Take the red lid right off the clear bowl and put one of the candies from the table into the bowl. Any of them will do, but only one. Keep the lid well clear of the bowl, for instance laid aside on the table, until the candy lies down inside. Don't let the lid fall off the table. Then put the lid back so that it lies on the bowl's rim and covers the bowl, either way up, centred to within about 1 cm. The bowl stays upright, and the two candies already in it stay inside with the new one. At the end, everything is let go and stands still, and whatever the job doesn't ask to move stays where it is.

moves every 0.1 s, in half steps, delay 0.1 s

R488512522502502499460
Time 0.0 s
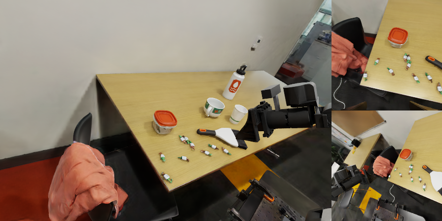C534 R594592379445566551569501572074

R476526542503506501460
R463550567502510499460
R461578583498514496479
R461596594496520495500
R462604598496526495500
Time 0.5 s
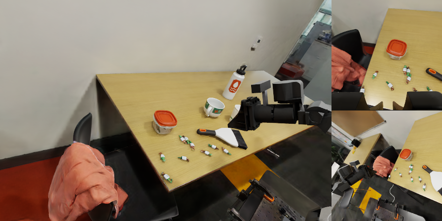C534 R584593391442558557571501571017

R463610599496530495500
R464608601497532497500
R463598606499534498500
R462588608502534499500
R463584606504534500500
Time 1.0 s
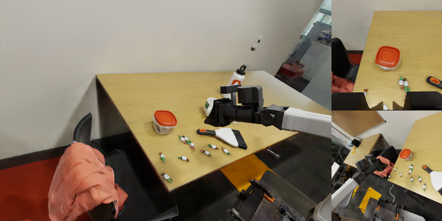C534 R573610411450555567580501559016

R468588602504532498500
R475588592501530497500
R480586584501526497500
R486578573499522498500
R492574564498518496500
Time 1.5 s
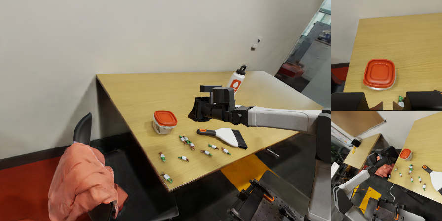C534 R563621430459549577588501547016

R497568551498516496500
R500564541498512496500
R506556526496510495500
R511548515494508496500
R513542510494508496500
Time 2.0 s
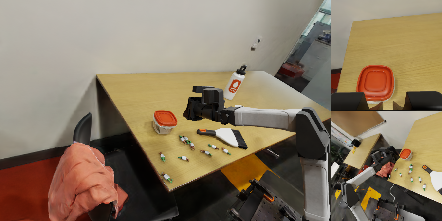C534 R560627437462547580591500543016

R512542508494506496500
R512542508493506494500
R513544505493506494500
R512540504495506493500
R509530501496504495500
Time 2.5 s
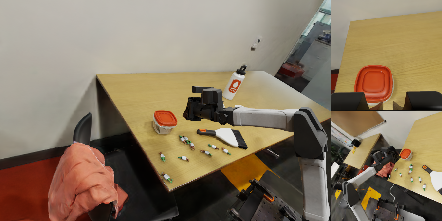C534 R560629439464548580591500541016

R506518498
R503508497
R501504497
R501504497
R501504497
R501504497
R501504497
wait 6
R501504497
hold
hold
hold
R493504520
R485504543
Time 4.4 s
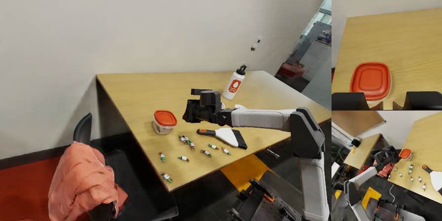C534 R561632439466550580592499539016

R474498573
R466482592504498505500
R466468576507496508500
R463470573509494507500
R459480569507492506500
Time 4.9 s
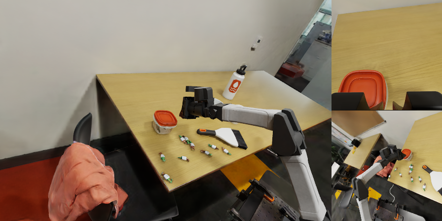C534 R559636451470553579593499536016

R464488556506492504500
R477506533506494504500
R485512521506494504500
R483514516506494504500
R486506512505494502500
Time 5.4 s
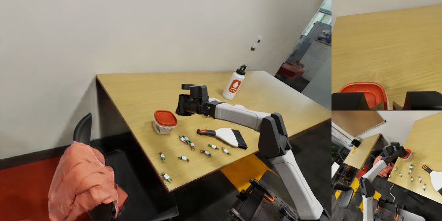C534 R556640458469552580593499537016

R489506509503494503500
R489504509505494502500
R489504509505494502500
R493514505
R494520502
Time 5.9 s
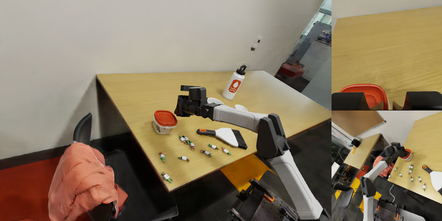C534 R555641459468550581593500537016

R496526502
R498530501
R497530499
R499526498497494497500
R499520498
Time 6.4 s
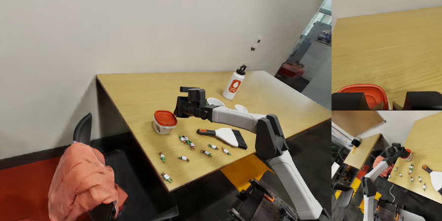C534 R554643460468549581593500537016

R497514499
R497512499
R497512499
R498512501
R498506501
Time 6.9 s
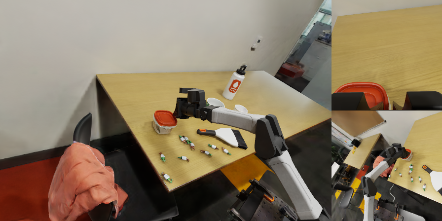C534 R554645460467550580592500538016

hold
R496492502
R496490502
R496492502
R496492502
R496492502
R497492503
R496492502
R496492502
R499492503
R499492503
R498492501
R498492501
R499492503
R499492503
R498494501
hold
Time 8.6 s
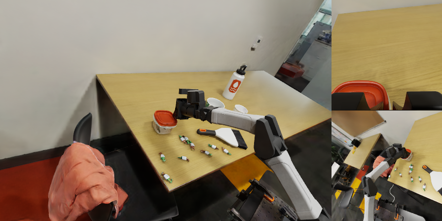C534 R554646460466551579592499540016

hold
hold
R500498500501502502484
R500498500501502502484
hold
hold
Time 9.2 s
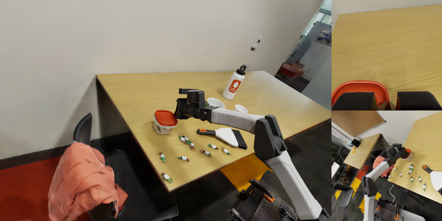C534 R554646460466551579592500540004

hold
R500484500503500501496
R498468501503500503496
R497420503509500507496
R494372507516500513496
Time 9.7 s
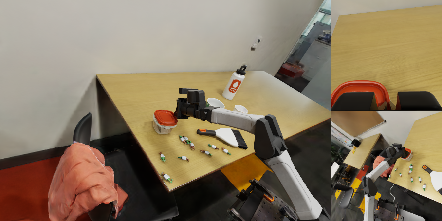C534 R554645460466550580592500540004

R521372520513502510496
R550382532507504506496
R549410530506504504496
R561436542505506502496
R562448546503506501496
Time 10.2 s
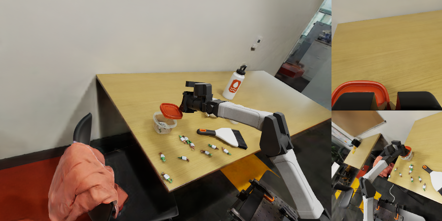C534 R560636464467548581593501537004

R565450549
R544444545508502503496
R549458545505502502496
R553468545504502500496
R557482550502502499496
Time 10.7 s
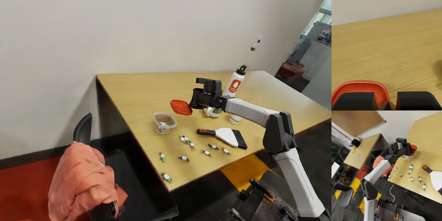C534 R572632472472549583595501532004

R548500539
R549532536498502496496
R546560533495502493496
R547578535493502494496
R537566526493500494496
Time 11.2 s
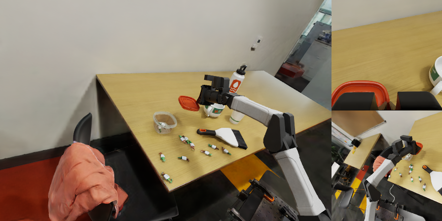C534 R583631480475548584596501528004

R527570517496502495496
R512570513
R505574507499500498496
R506602493494500496496
R507622486489500494496
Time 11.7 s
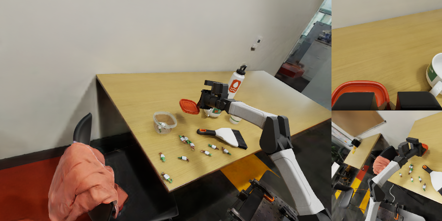C534 R587639485476544586597501526004

R510628481485500491496
R510606481485500491496
R507584484489500494496
R504568488492500497496
R504564488494500496496
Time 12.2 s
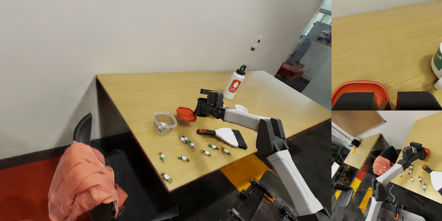C534 R587651485476546585597501526004

R505572485491500495496
R508578482489500494496
R508578484489500494496
R508574484489500494496
R507570484490500496496
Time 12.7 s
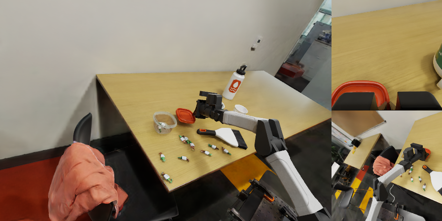C534 R587655485476546585597501526004

R505562485491500495496
R505554487491500495496
R505548487492500497496
R505544487492500497496
R504544488492500497496
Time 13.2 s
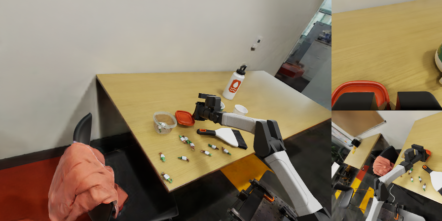C534 R587658485477547585597501526004

R505544487492500497496
R504540488494500496496
R503530490494500496496
R502516495
hold
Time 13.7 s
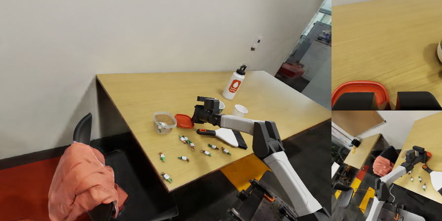C534 R588663483477550583597500526004

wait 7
R503496501
hold
hold
hold
hold
hold
R500494500
R500490500
R501488502
R501490502
R501490502
R499490503
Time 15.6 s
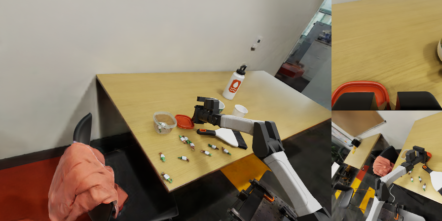C534 R588663483478551583597500526004

R499490503
R499490503
R501490502
R499490503
R499490503
R499490503
R499490503
R501490502
R501490502
R499492503
R498492501
R499492503
R501492502
R501492502
R498492501
R498492501
R498492501
R498492501
R498492501
R501492502
R498494501
R498494501501498502514
R498494501501498502512
R498494501501498502511
R496496500
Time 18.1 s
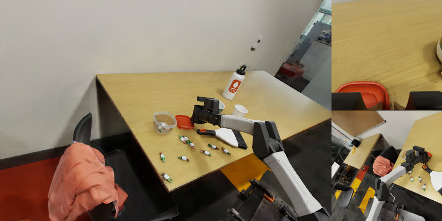C534 R588663483478551583597500526017

R496498500
hold
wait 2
R497482503503500503500
R494464507506500504500
R492430512510498504500
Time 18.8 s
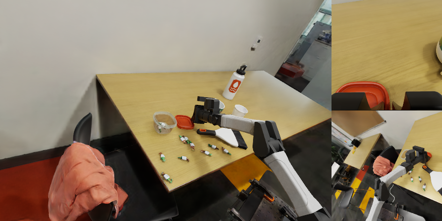C534 R588662483478551583597500526015

R491402515515498505500
R490392502510492498500
R493396488504486490500
R498424464493478477500
R500452448485474469500
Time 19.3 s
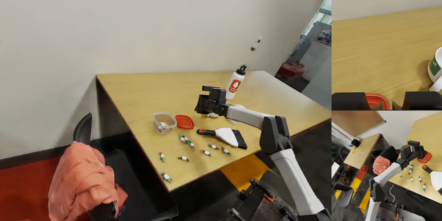C534 R588643483476547585596497529015

R503482428476466462500
R500498416473460459500
R500510400469452456500
R502512395467448457500
R508516387464444459500
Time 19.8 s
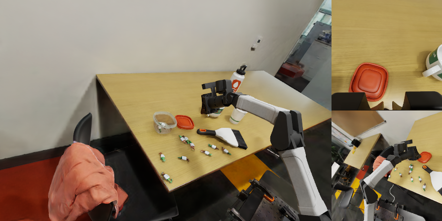C534 R592638463474573563582482555015

R513520384461442462500
R516526385460442467500
R518532387459444469500
R519536393459448474500
R517536398459452478500
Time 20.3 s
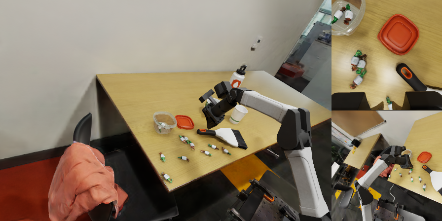C534 R598641440479593530557487581015

R513534417463458485500
R510532429469464489500
R502526458481476495500
R497522477488486496500
R493514492496492500500
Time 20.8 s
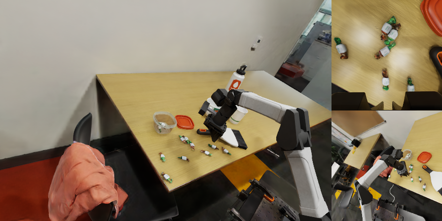C534 R602645425484599505538502593015

R493514494
R494514496
R493514494
R494514496
R497514497
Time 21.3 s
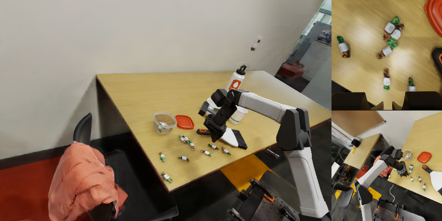C534 R601645425484599503535503593015

R499512498
R500512500
R500512500
R502512499
R500512500
R502512499
R502512499
R502510499
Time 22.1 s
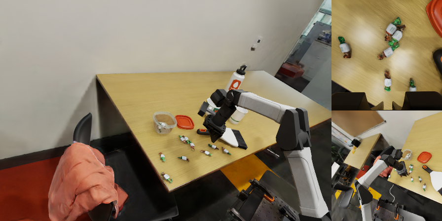C534 R601646424484599503535503594015

R500504500
hold
hold
hold
R496524502500504500523
R491550504500506500523
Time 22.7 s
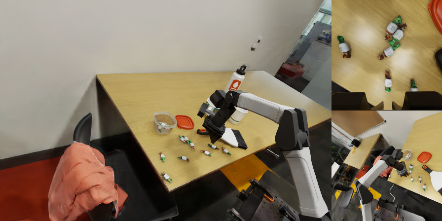C534 R601647425484599503535503594021

R496548495497506499510
R501558482491506495500
R499554483494508496500
R497550488497508497500
R502538484494508496500
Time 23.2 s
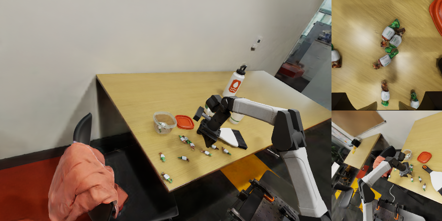C534 R598656427482598505536502593038

R505534485494506496500
R506530489497506497500
R506530489497504497500
R507530486494504496500
R507526486494504496500
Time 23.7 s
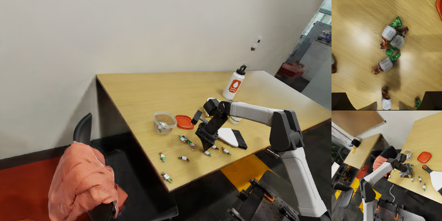C534 R598661426483598505537502593038

R506526489496504495500
R504524490
R506524489
R507520486497504497500
R509516485496504495500
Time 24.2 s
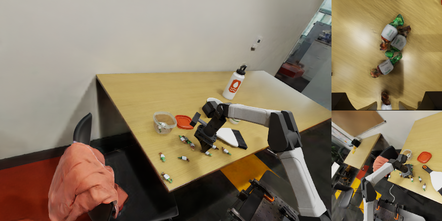C534 R598664426483598505537502593038

R508512488496504495500
R506508489497504497500
R506508489497504497500
R506506489497504497500
R505506491
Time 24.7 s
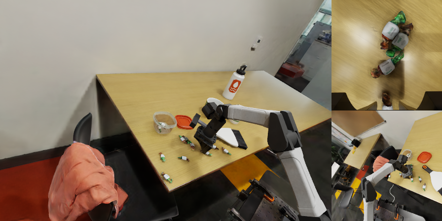C534 R598665425483599504538503593038

R505502496
R503502497
hold
hold
hold
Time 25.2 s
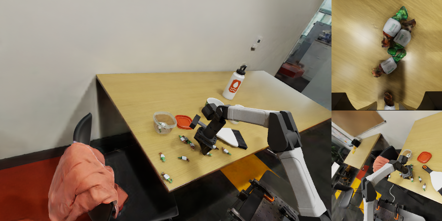C534 R599666424484599503539504592038

hold
R501498502500500500462
R501498502500500500462
R501498502500500500477
R501498502500500500487
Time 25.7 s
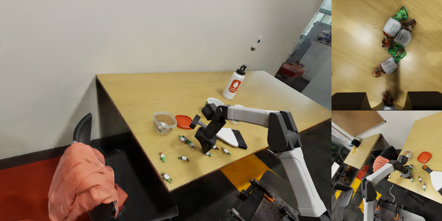C534 R599666424484599503539504592014

R501498502500500500487
R501498502500500500487
R498484505503500501490
R494470511508500503490
R489442522514500507490
R485416528519500510490
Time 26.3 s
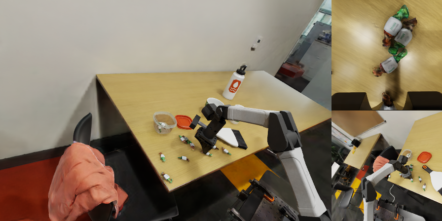C534 R599666424484599502539504592014

R467384541530504516490
R451356555541508522490
R433344562551516529490
R427348554550522532490
R423372540543528532490
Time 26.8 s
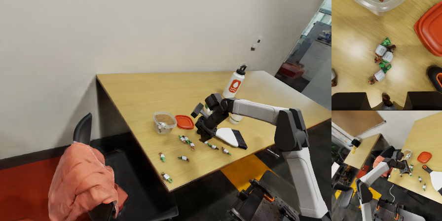C534 R591652432474594522543491590014

R424392531538530534490
R423414523532534537490
R423422517527536539490
R421428513524536542490
R420430511523536545490
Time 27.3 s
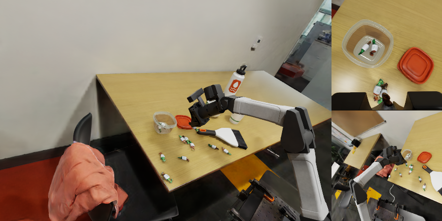C534 R572640440460578549561482577014

R426436504518532544490
R431440500514530544490
R443448497510528541490
R449456497507524538490
R465470495503520529490
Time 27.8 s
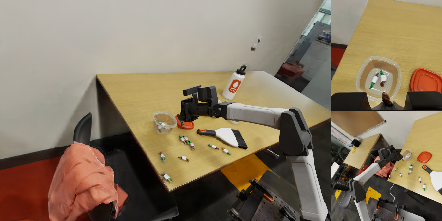C534 R556636442452559565576492564014

R479478496502516521490
R493484499501510513490
R500486500500506506490
R503486501502504504490
R503484501
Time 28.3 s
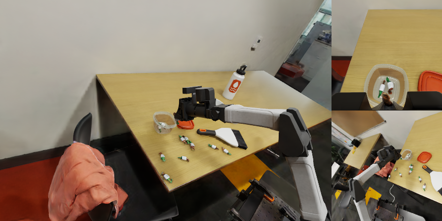C534 R551634441450554568581500559014

R503486501
R503484501
R503486501
R503484501
R500482500
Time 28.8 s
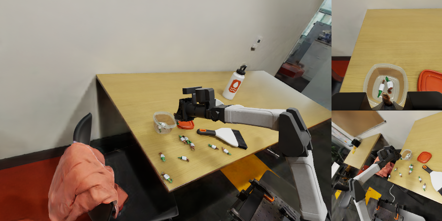C534 R552635441451554568581500558014

R501480502
R499480503
R498480501
R498480501
R498482501
R498488501
hold
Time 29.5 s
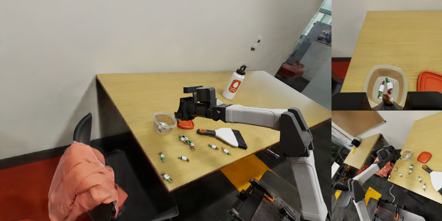C534 R552633441451553569581500558014

hold
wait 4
R481506523
R462510546501500502490
R444518568506500504490
R443552571
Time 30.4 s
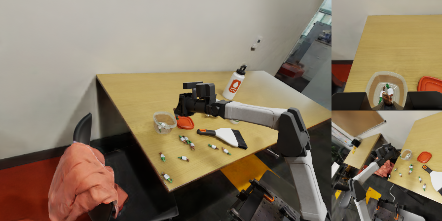C534 R548628445450550571581500558013

R457582559497498497490
R472606542496498495490
R482608529496498495490
R488598522
R492572518
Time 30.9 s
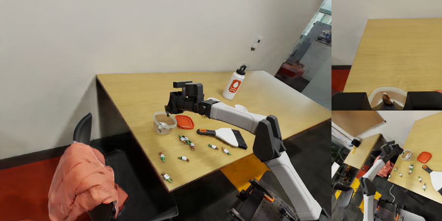C534 R540637454449549571581500558013

R495564513
R496558510
R497562510
R500570506
R503580503493498494490
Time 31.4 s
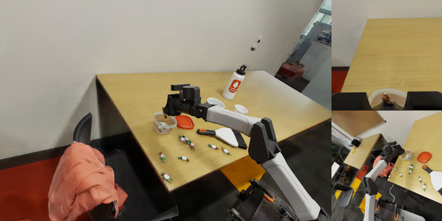C534 R538640456448546572581501558013

R505584502493498494490
R503582503493498494490
R505580502495498493490
R505578502495498493490
R505572502493498494490
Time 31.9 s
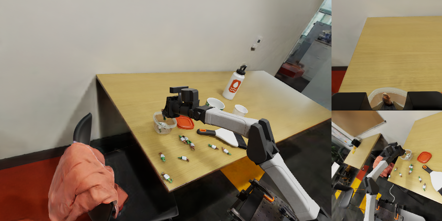C534 R538644456448546572581501558013

R508572499493498492490
R506570500493498494490
R506564500493498494490
R507566501493498494490
R506560498493498494490
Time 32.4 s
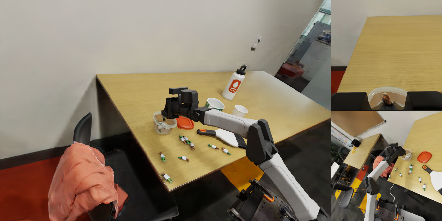C534 R538646456449547572581501558013

R502538499
R501508502
R498484505
R498480505
R498484505
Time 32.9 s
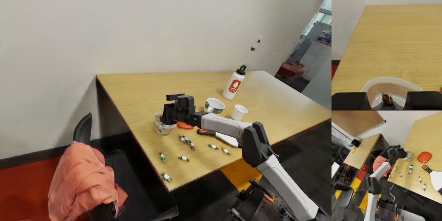C534 R539655455450551570581500558013

R500484504
R500486504
R503494501
R503494501
R503494501
R501494502
R501494502
R500494500
R500494500
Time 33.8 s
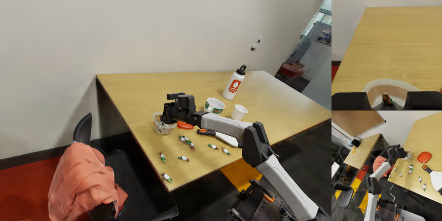C534 R539654455449550570581500558013

R500494500
R500494500
R500494500
R500494500
R500494500
R500496500500500500514
R500494500500500500513
R500496500500500500512
R500496500
R500496500
R500496500
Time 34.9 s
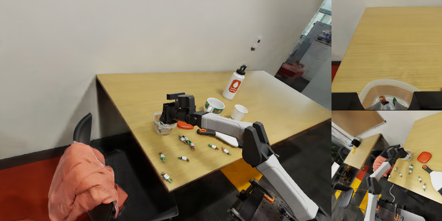C534 R539654455449550570581500558024

R500494500
R497480503503500503500
R495466504506500504500
R492418507510500509500
R491372510516500513500
R489342511520500518500
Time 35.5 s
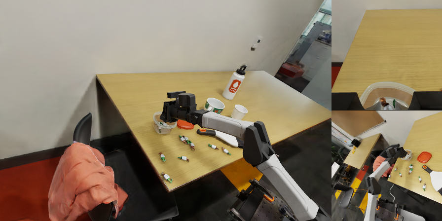C534 R538646456448547572581501559024

R491334510520500518500
R527380498511504511500
R562432488501510502500
R605496494491516495500
R630540505488524492500
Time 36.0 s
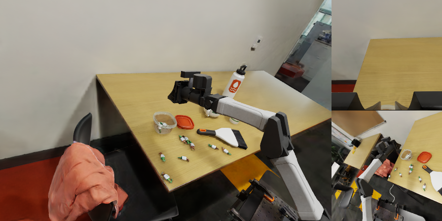C534 R542618456446535576582502557024

R646582514483528490500
R649606517479532487500
R643612513480534489500
R636606509483534490500
R616592504487530495500
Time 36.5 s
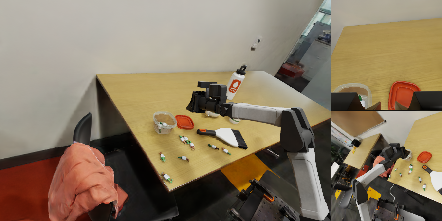C534 R571632459462546580590500543024

R603580503492526497500
R582568501496522500500
R570562497496518500500
R554552495496514500500
R545548493496512500500
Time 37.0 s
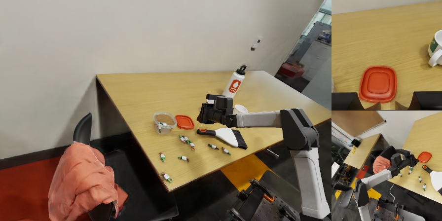C534 R589645461473549583595499531024

R529538492496510500500
R518532491496508500500
R511528489496506500500
R510528487496506500500
R510528487496506500500
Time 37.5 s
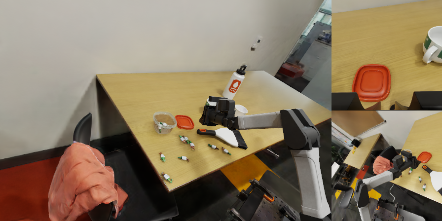C534 R593647462475549584596500529024

R509526490496506500500
R508522493496506500500
R505516496
R502514495
R500512496
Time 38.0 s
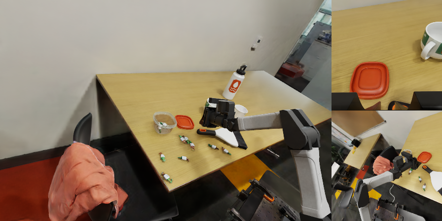C534 R594649461477550584596500526024

R499510498
R499508498
R498508496
R499508498
R499508498
R499508498
R499508498
R499506498
R500508500
R500508500
R499508498
R500506500
R500508500
R500506500
R499506498
R499504498
hold
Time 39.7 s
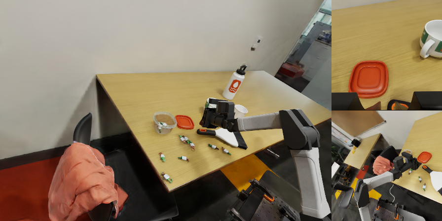C534 R594649460478550584597500526024

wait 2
R493500525500498500491
R487500548500498500491
R476494574
R473474593508500503500
R479458586510500504500
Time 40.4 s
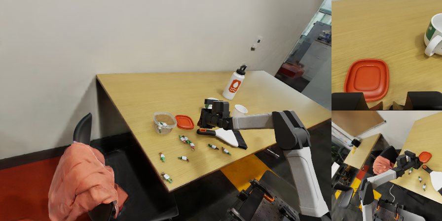C534 R592655467479554581597499525016

R481462586510498504500
R482472583508498503500
R485480569508498503500
R492500544507496501500
R494510528505496502500
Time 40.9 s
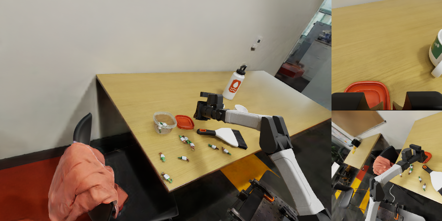C534 R589655480480552583597500524016

R494512522505496502500
R497500519505496502500
R497490519507498501500
R496482521508498503500
R496480521510498504500
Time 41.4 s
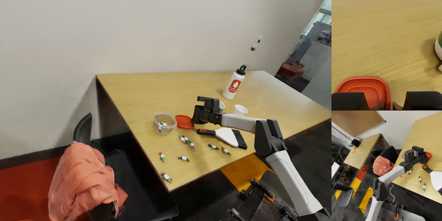C534 R588663480480554582597499525016

R498484520510498503500
R498488516507498501500
R501496513
R499498513
R499492513505496502500
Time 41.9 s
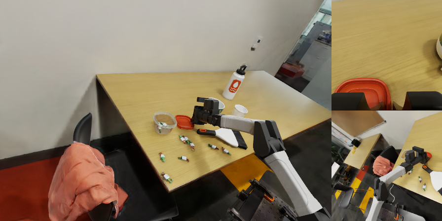C534 R588664481479552583597500525016

R500492511
R500492511
R502492510
R502492510
R502492510
R502492510
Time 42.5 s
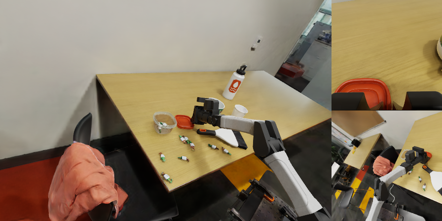C534 R588664482478551583597500525016

R501492508
R500492506
R499492503
R496492502
R496492502
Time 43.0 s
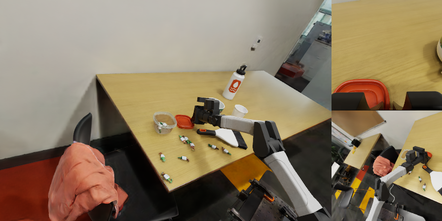C534 R588664483478551583597500526016

R496494502
R498494501
R498496501
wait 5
R499500498500502500484
R499500498500502500484
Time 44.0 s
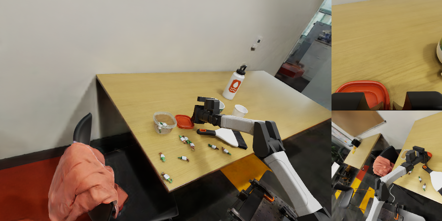C534 R588663483477550584597500526010

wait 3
R499486503501500502498
R498472505503500503498
R494424511511500506498
R490378517518500508498
R488332524524500512498
R486290529529500514498
R488270513527498513498
R490272496521496509498
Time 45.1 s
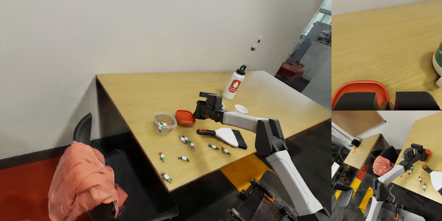C534 R587652485476546586597501526002

R479290459516494507498
R468318427510490504498
R445376393503488503498
R426424372498484501498
R421478366492486497498
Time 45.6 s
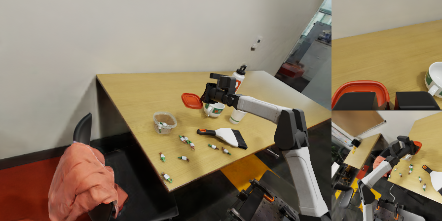C534 R583622475471541587595501531002

R427508368490488496498
R443512383492494497498
R456504397497498499498
R468488416501502502498
R472476427503502503498
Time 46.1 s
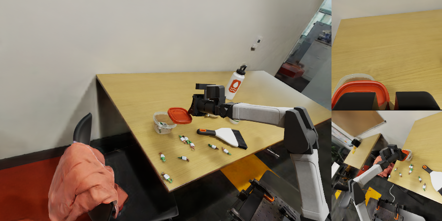C534 R567632450465551579591499541002

R480472441503504503498
R487476451503504503498
R496470469504506505498
R504464483504506505498
R508456493507506506498
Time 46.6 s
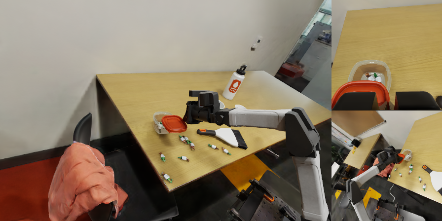C534 R561636441465553577590498543002

R508454494507506506500
R508454493507504506500
R506456493507504506500
R500500500500500500500
R500500500500500500500
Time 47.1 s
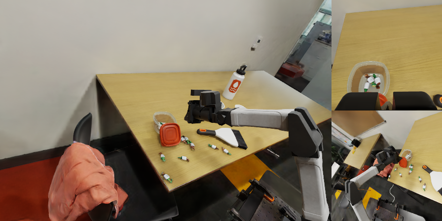C534 R562633440466552578591499541000

R501512497
R501514497
R503516501498484490516
R505518502499470481516
R508520503502450473513
R509520507504436468500
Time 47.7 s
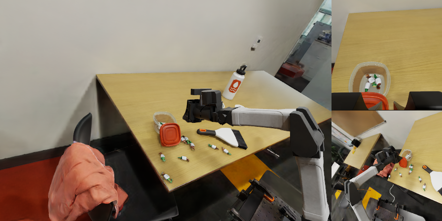C534 R562632440462552577588496546017

R515520511510426466500
R513520510512418465500
R505520507517408467500
R500518504523402471500
R494512507528398480500
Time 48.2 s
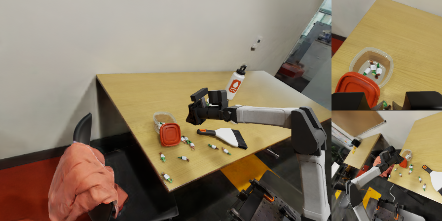C534 R566635442444559558559479578016

R493514505532398483500
R493516503535398490500
R488518503538400497500
R488524498541404505500
R491532493539410510500
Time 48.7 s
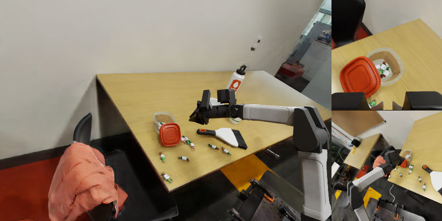C534 R568633442423556531507459591016

R493536488536418513500
R494532485535424518500
R493524488535434522500
R494516490534442525500
R493516494523458519500
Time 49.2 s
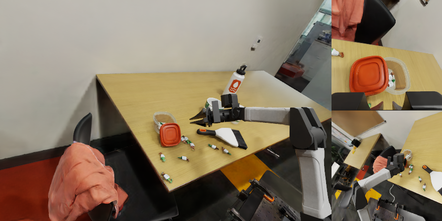C534 R568635440410544503473439574016

R493518499513474512500
R493520503507484508500
R495522504502490506500
R498526505500492504500
R499528507499494503500
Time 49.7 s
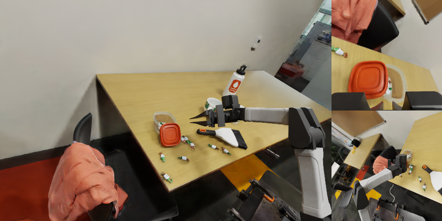C534 R567633439408539497469433567016

R502528506
R505520502
R503508503
hold
hold
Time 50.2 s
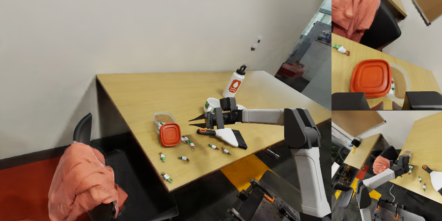C534 R567637439408539494468433567016

hold
hold
hold
R478500489
R456498477498498501500
R437498467496496500500
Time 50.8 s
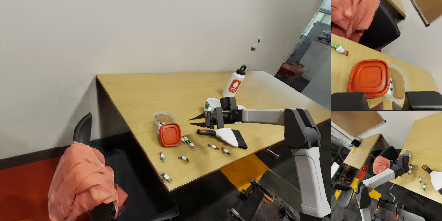C534 R566635440407537495469431565016

R418504452490494497500
R429506458492496497500
R431508470494500496500
R438510480496502495500
R453510491496506495500
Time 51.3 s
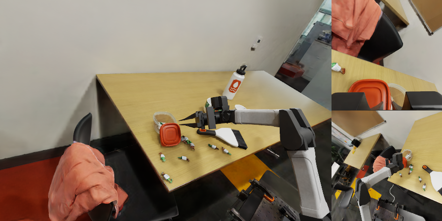C534 R553635432408537488465432565016

R462520503496506495500
R470526512497506497500
R477530518498506496500
R485526511498504496500
R486520508
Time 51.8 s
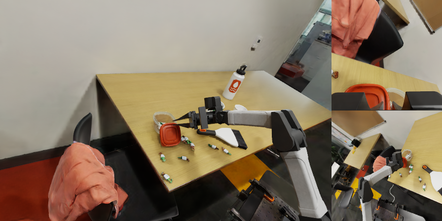C534 R547639434408537489465433566016

R484512509
R484512509
R486516508
R490516502497504497500
R490518502497504497500
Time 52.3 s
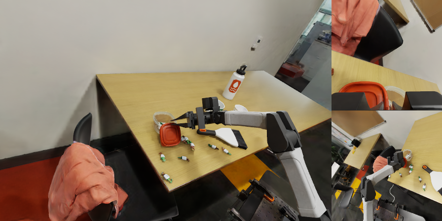C534 R546641436408537489466433565016

R489518505
R489514505
R490510502
R491504499
R491502499
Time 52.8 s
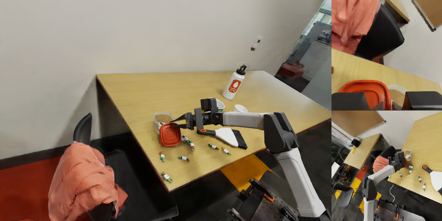C534 R545644437408537489465433566016

R493504499
R493502499
R493502499
R492502497
R495500498
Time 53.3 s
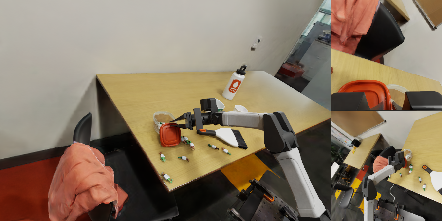C534 R545644437408538490466434567016

hold
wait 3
R501500502
R500502504
R500502504
hold
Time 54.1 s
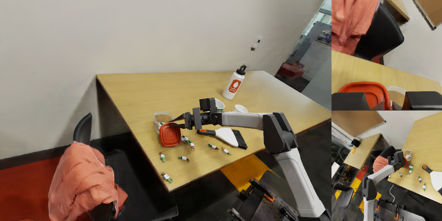C534 R544644437408538490466434567016

hold
hold
hold
hold
hold
R501500502
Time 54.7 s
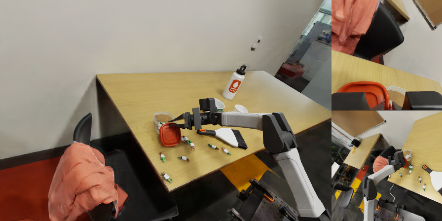C534 R544644437408538490466434567016

R499502503
hold
hold
hold
hold
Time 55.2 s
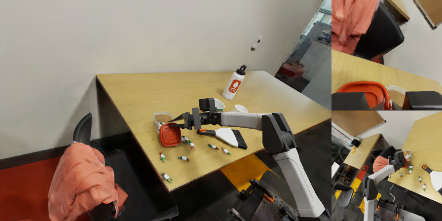C534 R543645438408538490466434567016

hold
R500498500500500500484
R500498500500500500484
R500498500500500500495
R500498500500500500495
R500498500500500500495
R498488501503500501495
R499478503
R498458505506500504495
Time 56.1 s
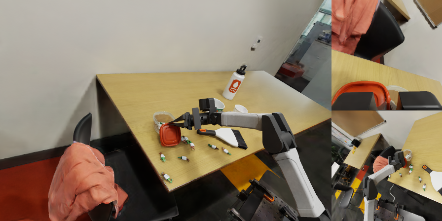C534 R544645438408538490465434567005

R495438509511500506495
R493416509515500509495
R494396511517500510495
R495382515515506509495
R496370517514512507495
R499370518509520505495
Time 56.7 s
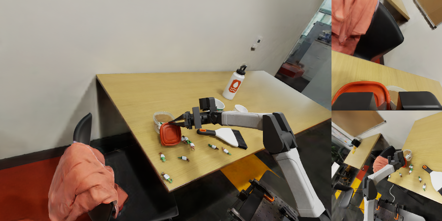C534 R544643438408538491466434567005

R501380517503524501495
R503402512496528500495
R505422507490532497495
R506434504486534497495
R510438503484538498495
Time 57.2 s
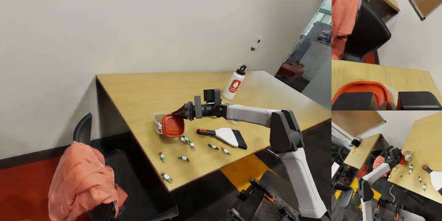C534 R544632442408540503475437574005

R514444498481540497495
R518452497478544498495
R520458496476546499495
R522462495476548499495
R524462495477548501495
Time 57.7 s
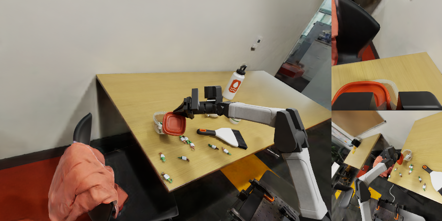C534 R546631443413546519492449586005

R524460495477550503495
R526458494479552506495
R525458492478554509495
R527460491478554509495
R526460489479554511495
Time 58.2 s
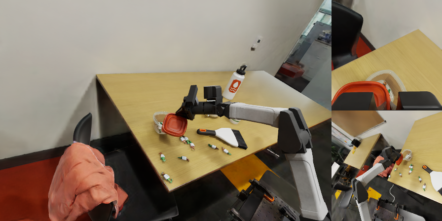C534 R550632444422551536518463591005

R526460489481556512495
R528460489482556514495
R528460489483554516495
R528460489485554517495
R526460489488554518495
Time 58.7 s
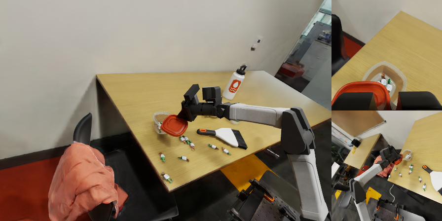C534 R554634443434555552548477585005

R525460488488554518495
R524458486490550519495
R524458486492550518495
R525458488495548519495
R525458488495546519495
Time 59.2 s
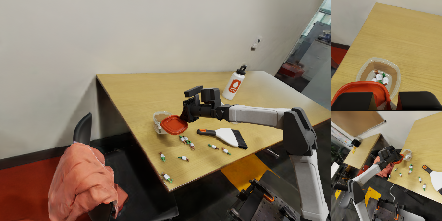C534 R558635442449557565572488568005

R524460486498542520495
R523460486499540520495
R521458487499536518495
R518458486501534517495
R514456488502524514495
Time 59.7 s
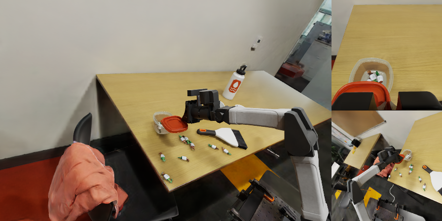C534 R561636441461556573587496549005

R512456487504516509495
R508456488505508507495
R507456486505506507495
R505456485505504507495
R505456485504502505495
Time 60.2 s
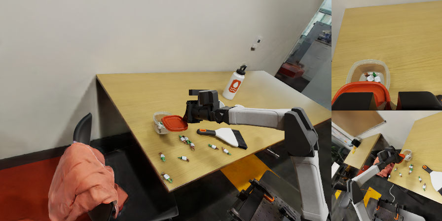C534 R562636441466556576591499542005

R501458491504502505495
R500466496504500505495
R503484497
R504502498
R502512499
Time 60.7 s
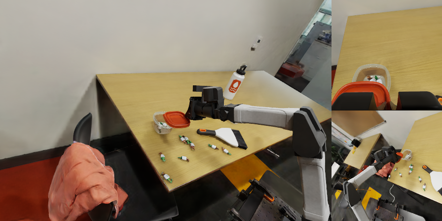C534 R562629440465552577591500541005

R502510499
R502510499
R500508500
R501506502
R499504503
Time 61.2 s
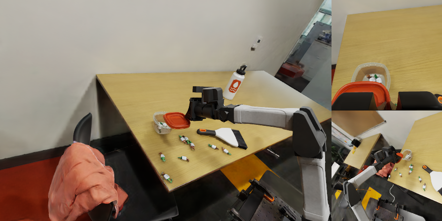C534 R562630439465553577591500541005

R499504503
R501504502
R501504502
R501504502
R498504501
R498504501
R498504501
R498504501
R498504501
R489508522501500502495
R480512545502498504495
R465516568504498505495
R464518582505498507495
R477516566502498506495
R481518564502498504495
R477520561502496504495
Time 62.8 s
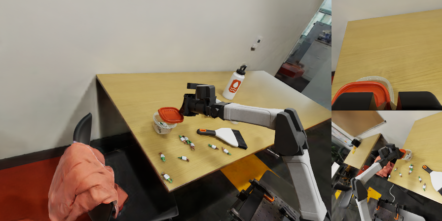C534 R556633451463549579591503541005

R478516552503496503495
R488530535
R493538525
R494540522
R498538516
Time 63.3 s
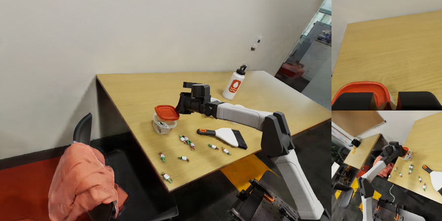C534 R553637458461548579591505542005

R502530514
R503522512
R505524511
R506528508
R507538506
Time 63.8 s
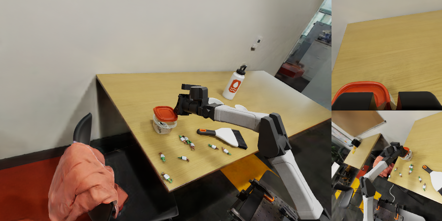C534 R552639459460546579590505542005

R509544505
R509542505
R510540503
R510538503496500495495
R510538503496500495495
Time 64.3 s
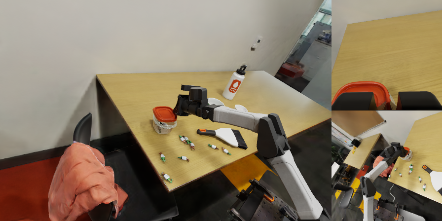C534 R551640460460546579590505542005

R512538502496500495495
R512536502496500495495
R511532500496500495495
R506522500
R504512498
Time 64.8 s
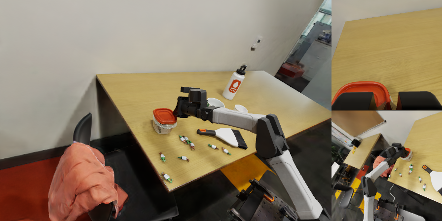C534 R552644460461547579591505542005

R501504497
hold
hold
hold
hold
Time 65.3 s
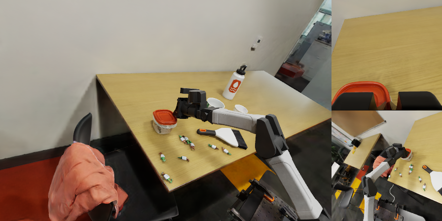C534 R553645460461548579590504542005

hold
R499498498500500500514
R500498500500500500509
R500498500500500500508
R498496501500500500495
R498496501
R498494501
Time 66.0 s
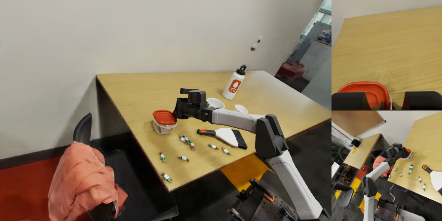C534 R553645460461548578590504542015

R498494501
R496492502
R497482503503500503500
R495470504506500504500
R494428507510500509500
R493384509516500513500
R491342510522500517500
R490302513526500522500
R501300493525500514500
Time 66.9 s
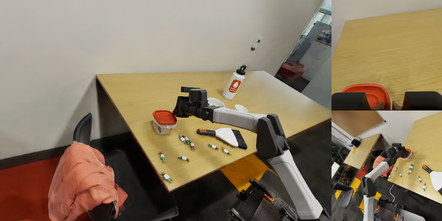C534 R552640460460546579590505542015

R515320472521500504500
R530376440513500499500
R540430419506502498500
R536490414498502494500
R529524417494502492500
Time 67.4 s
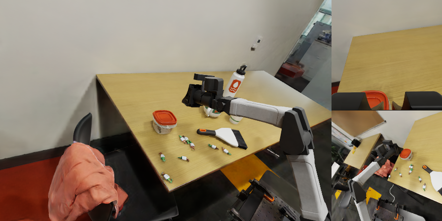C534 R558620453459540582590504543015

R522540433492502490500
R521540446492504490500
R511502469
R502466488506504504500
R495446498509504507500
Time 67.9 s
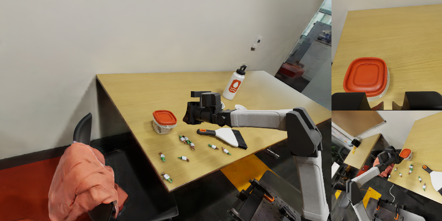C534 R563636441463553576590499544015

R495444498509504507500
R495446498509504507500
R495446498509504507500
R495452498509502507500
R496468500507502506500
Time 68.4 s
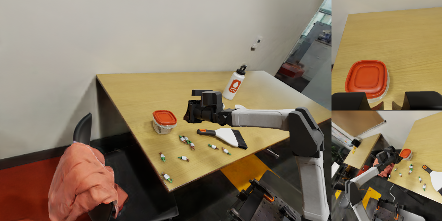C534 R563632441463550578590499543015

R499490498
R504510498
R503516497
R501512497
R500508500
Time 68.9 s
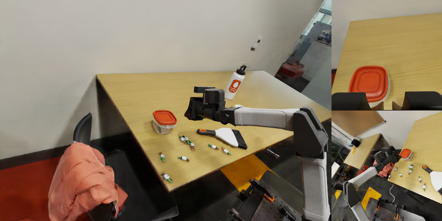C534 R562628441463547580590500543015

R498504501
R498504501
R498504501
R498504501
R498504501
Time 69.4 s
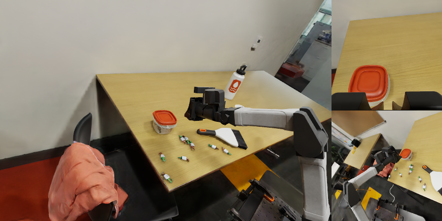C534 R563629441463547580591500543015

R498504501
hold
hold
hold
hold
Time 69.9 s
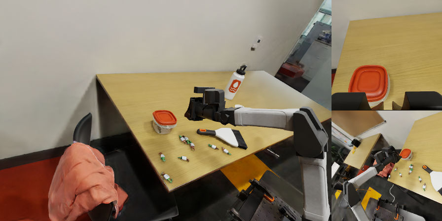C534 R563629441463547580591500543015

hold
hold
hold
hold
hold
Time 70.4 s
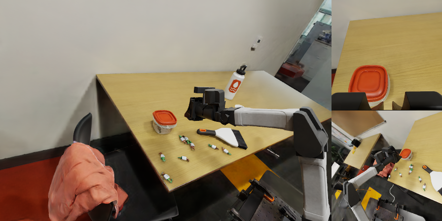C534 R563629441463547580591500543015

done
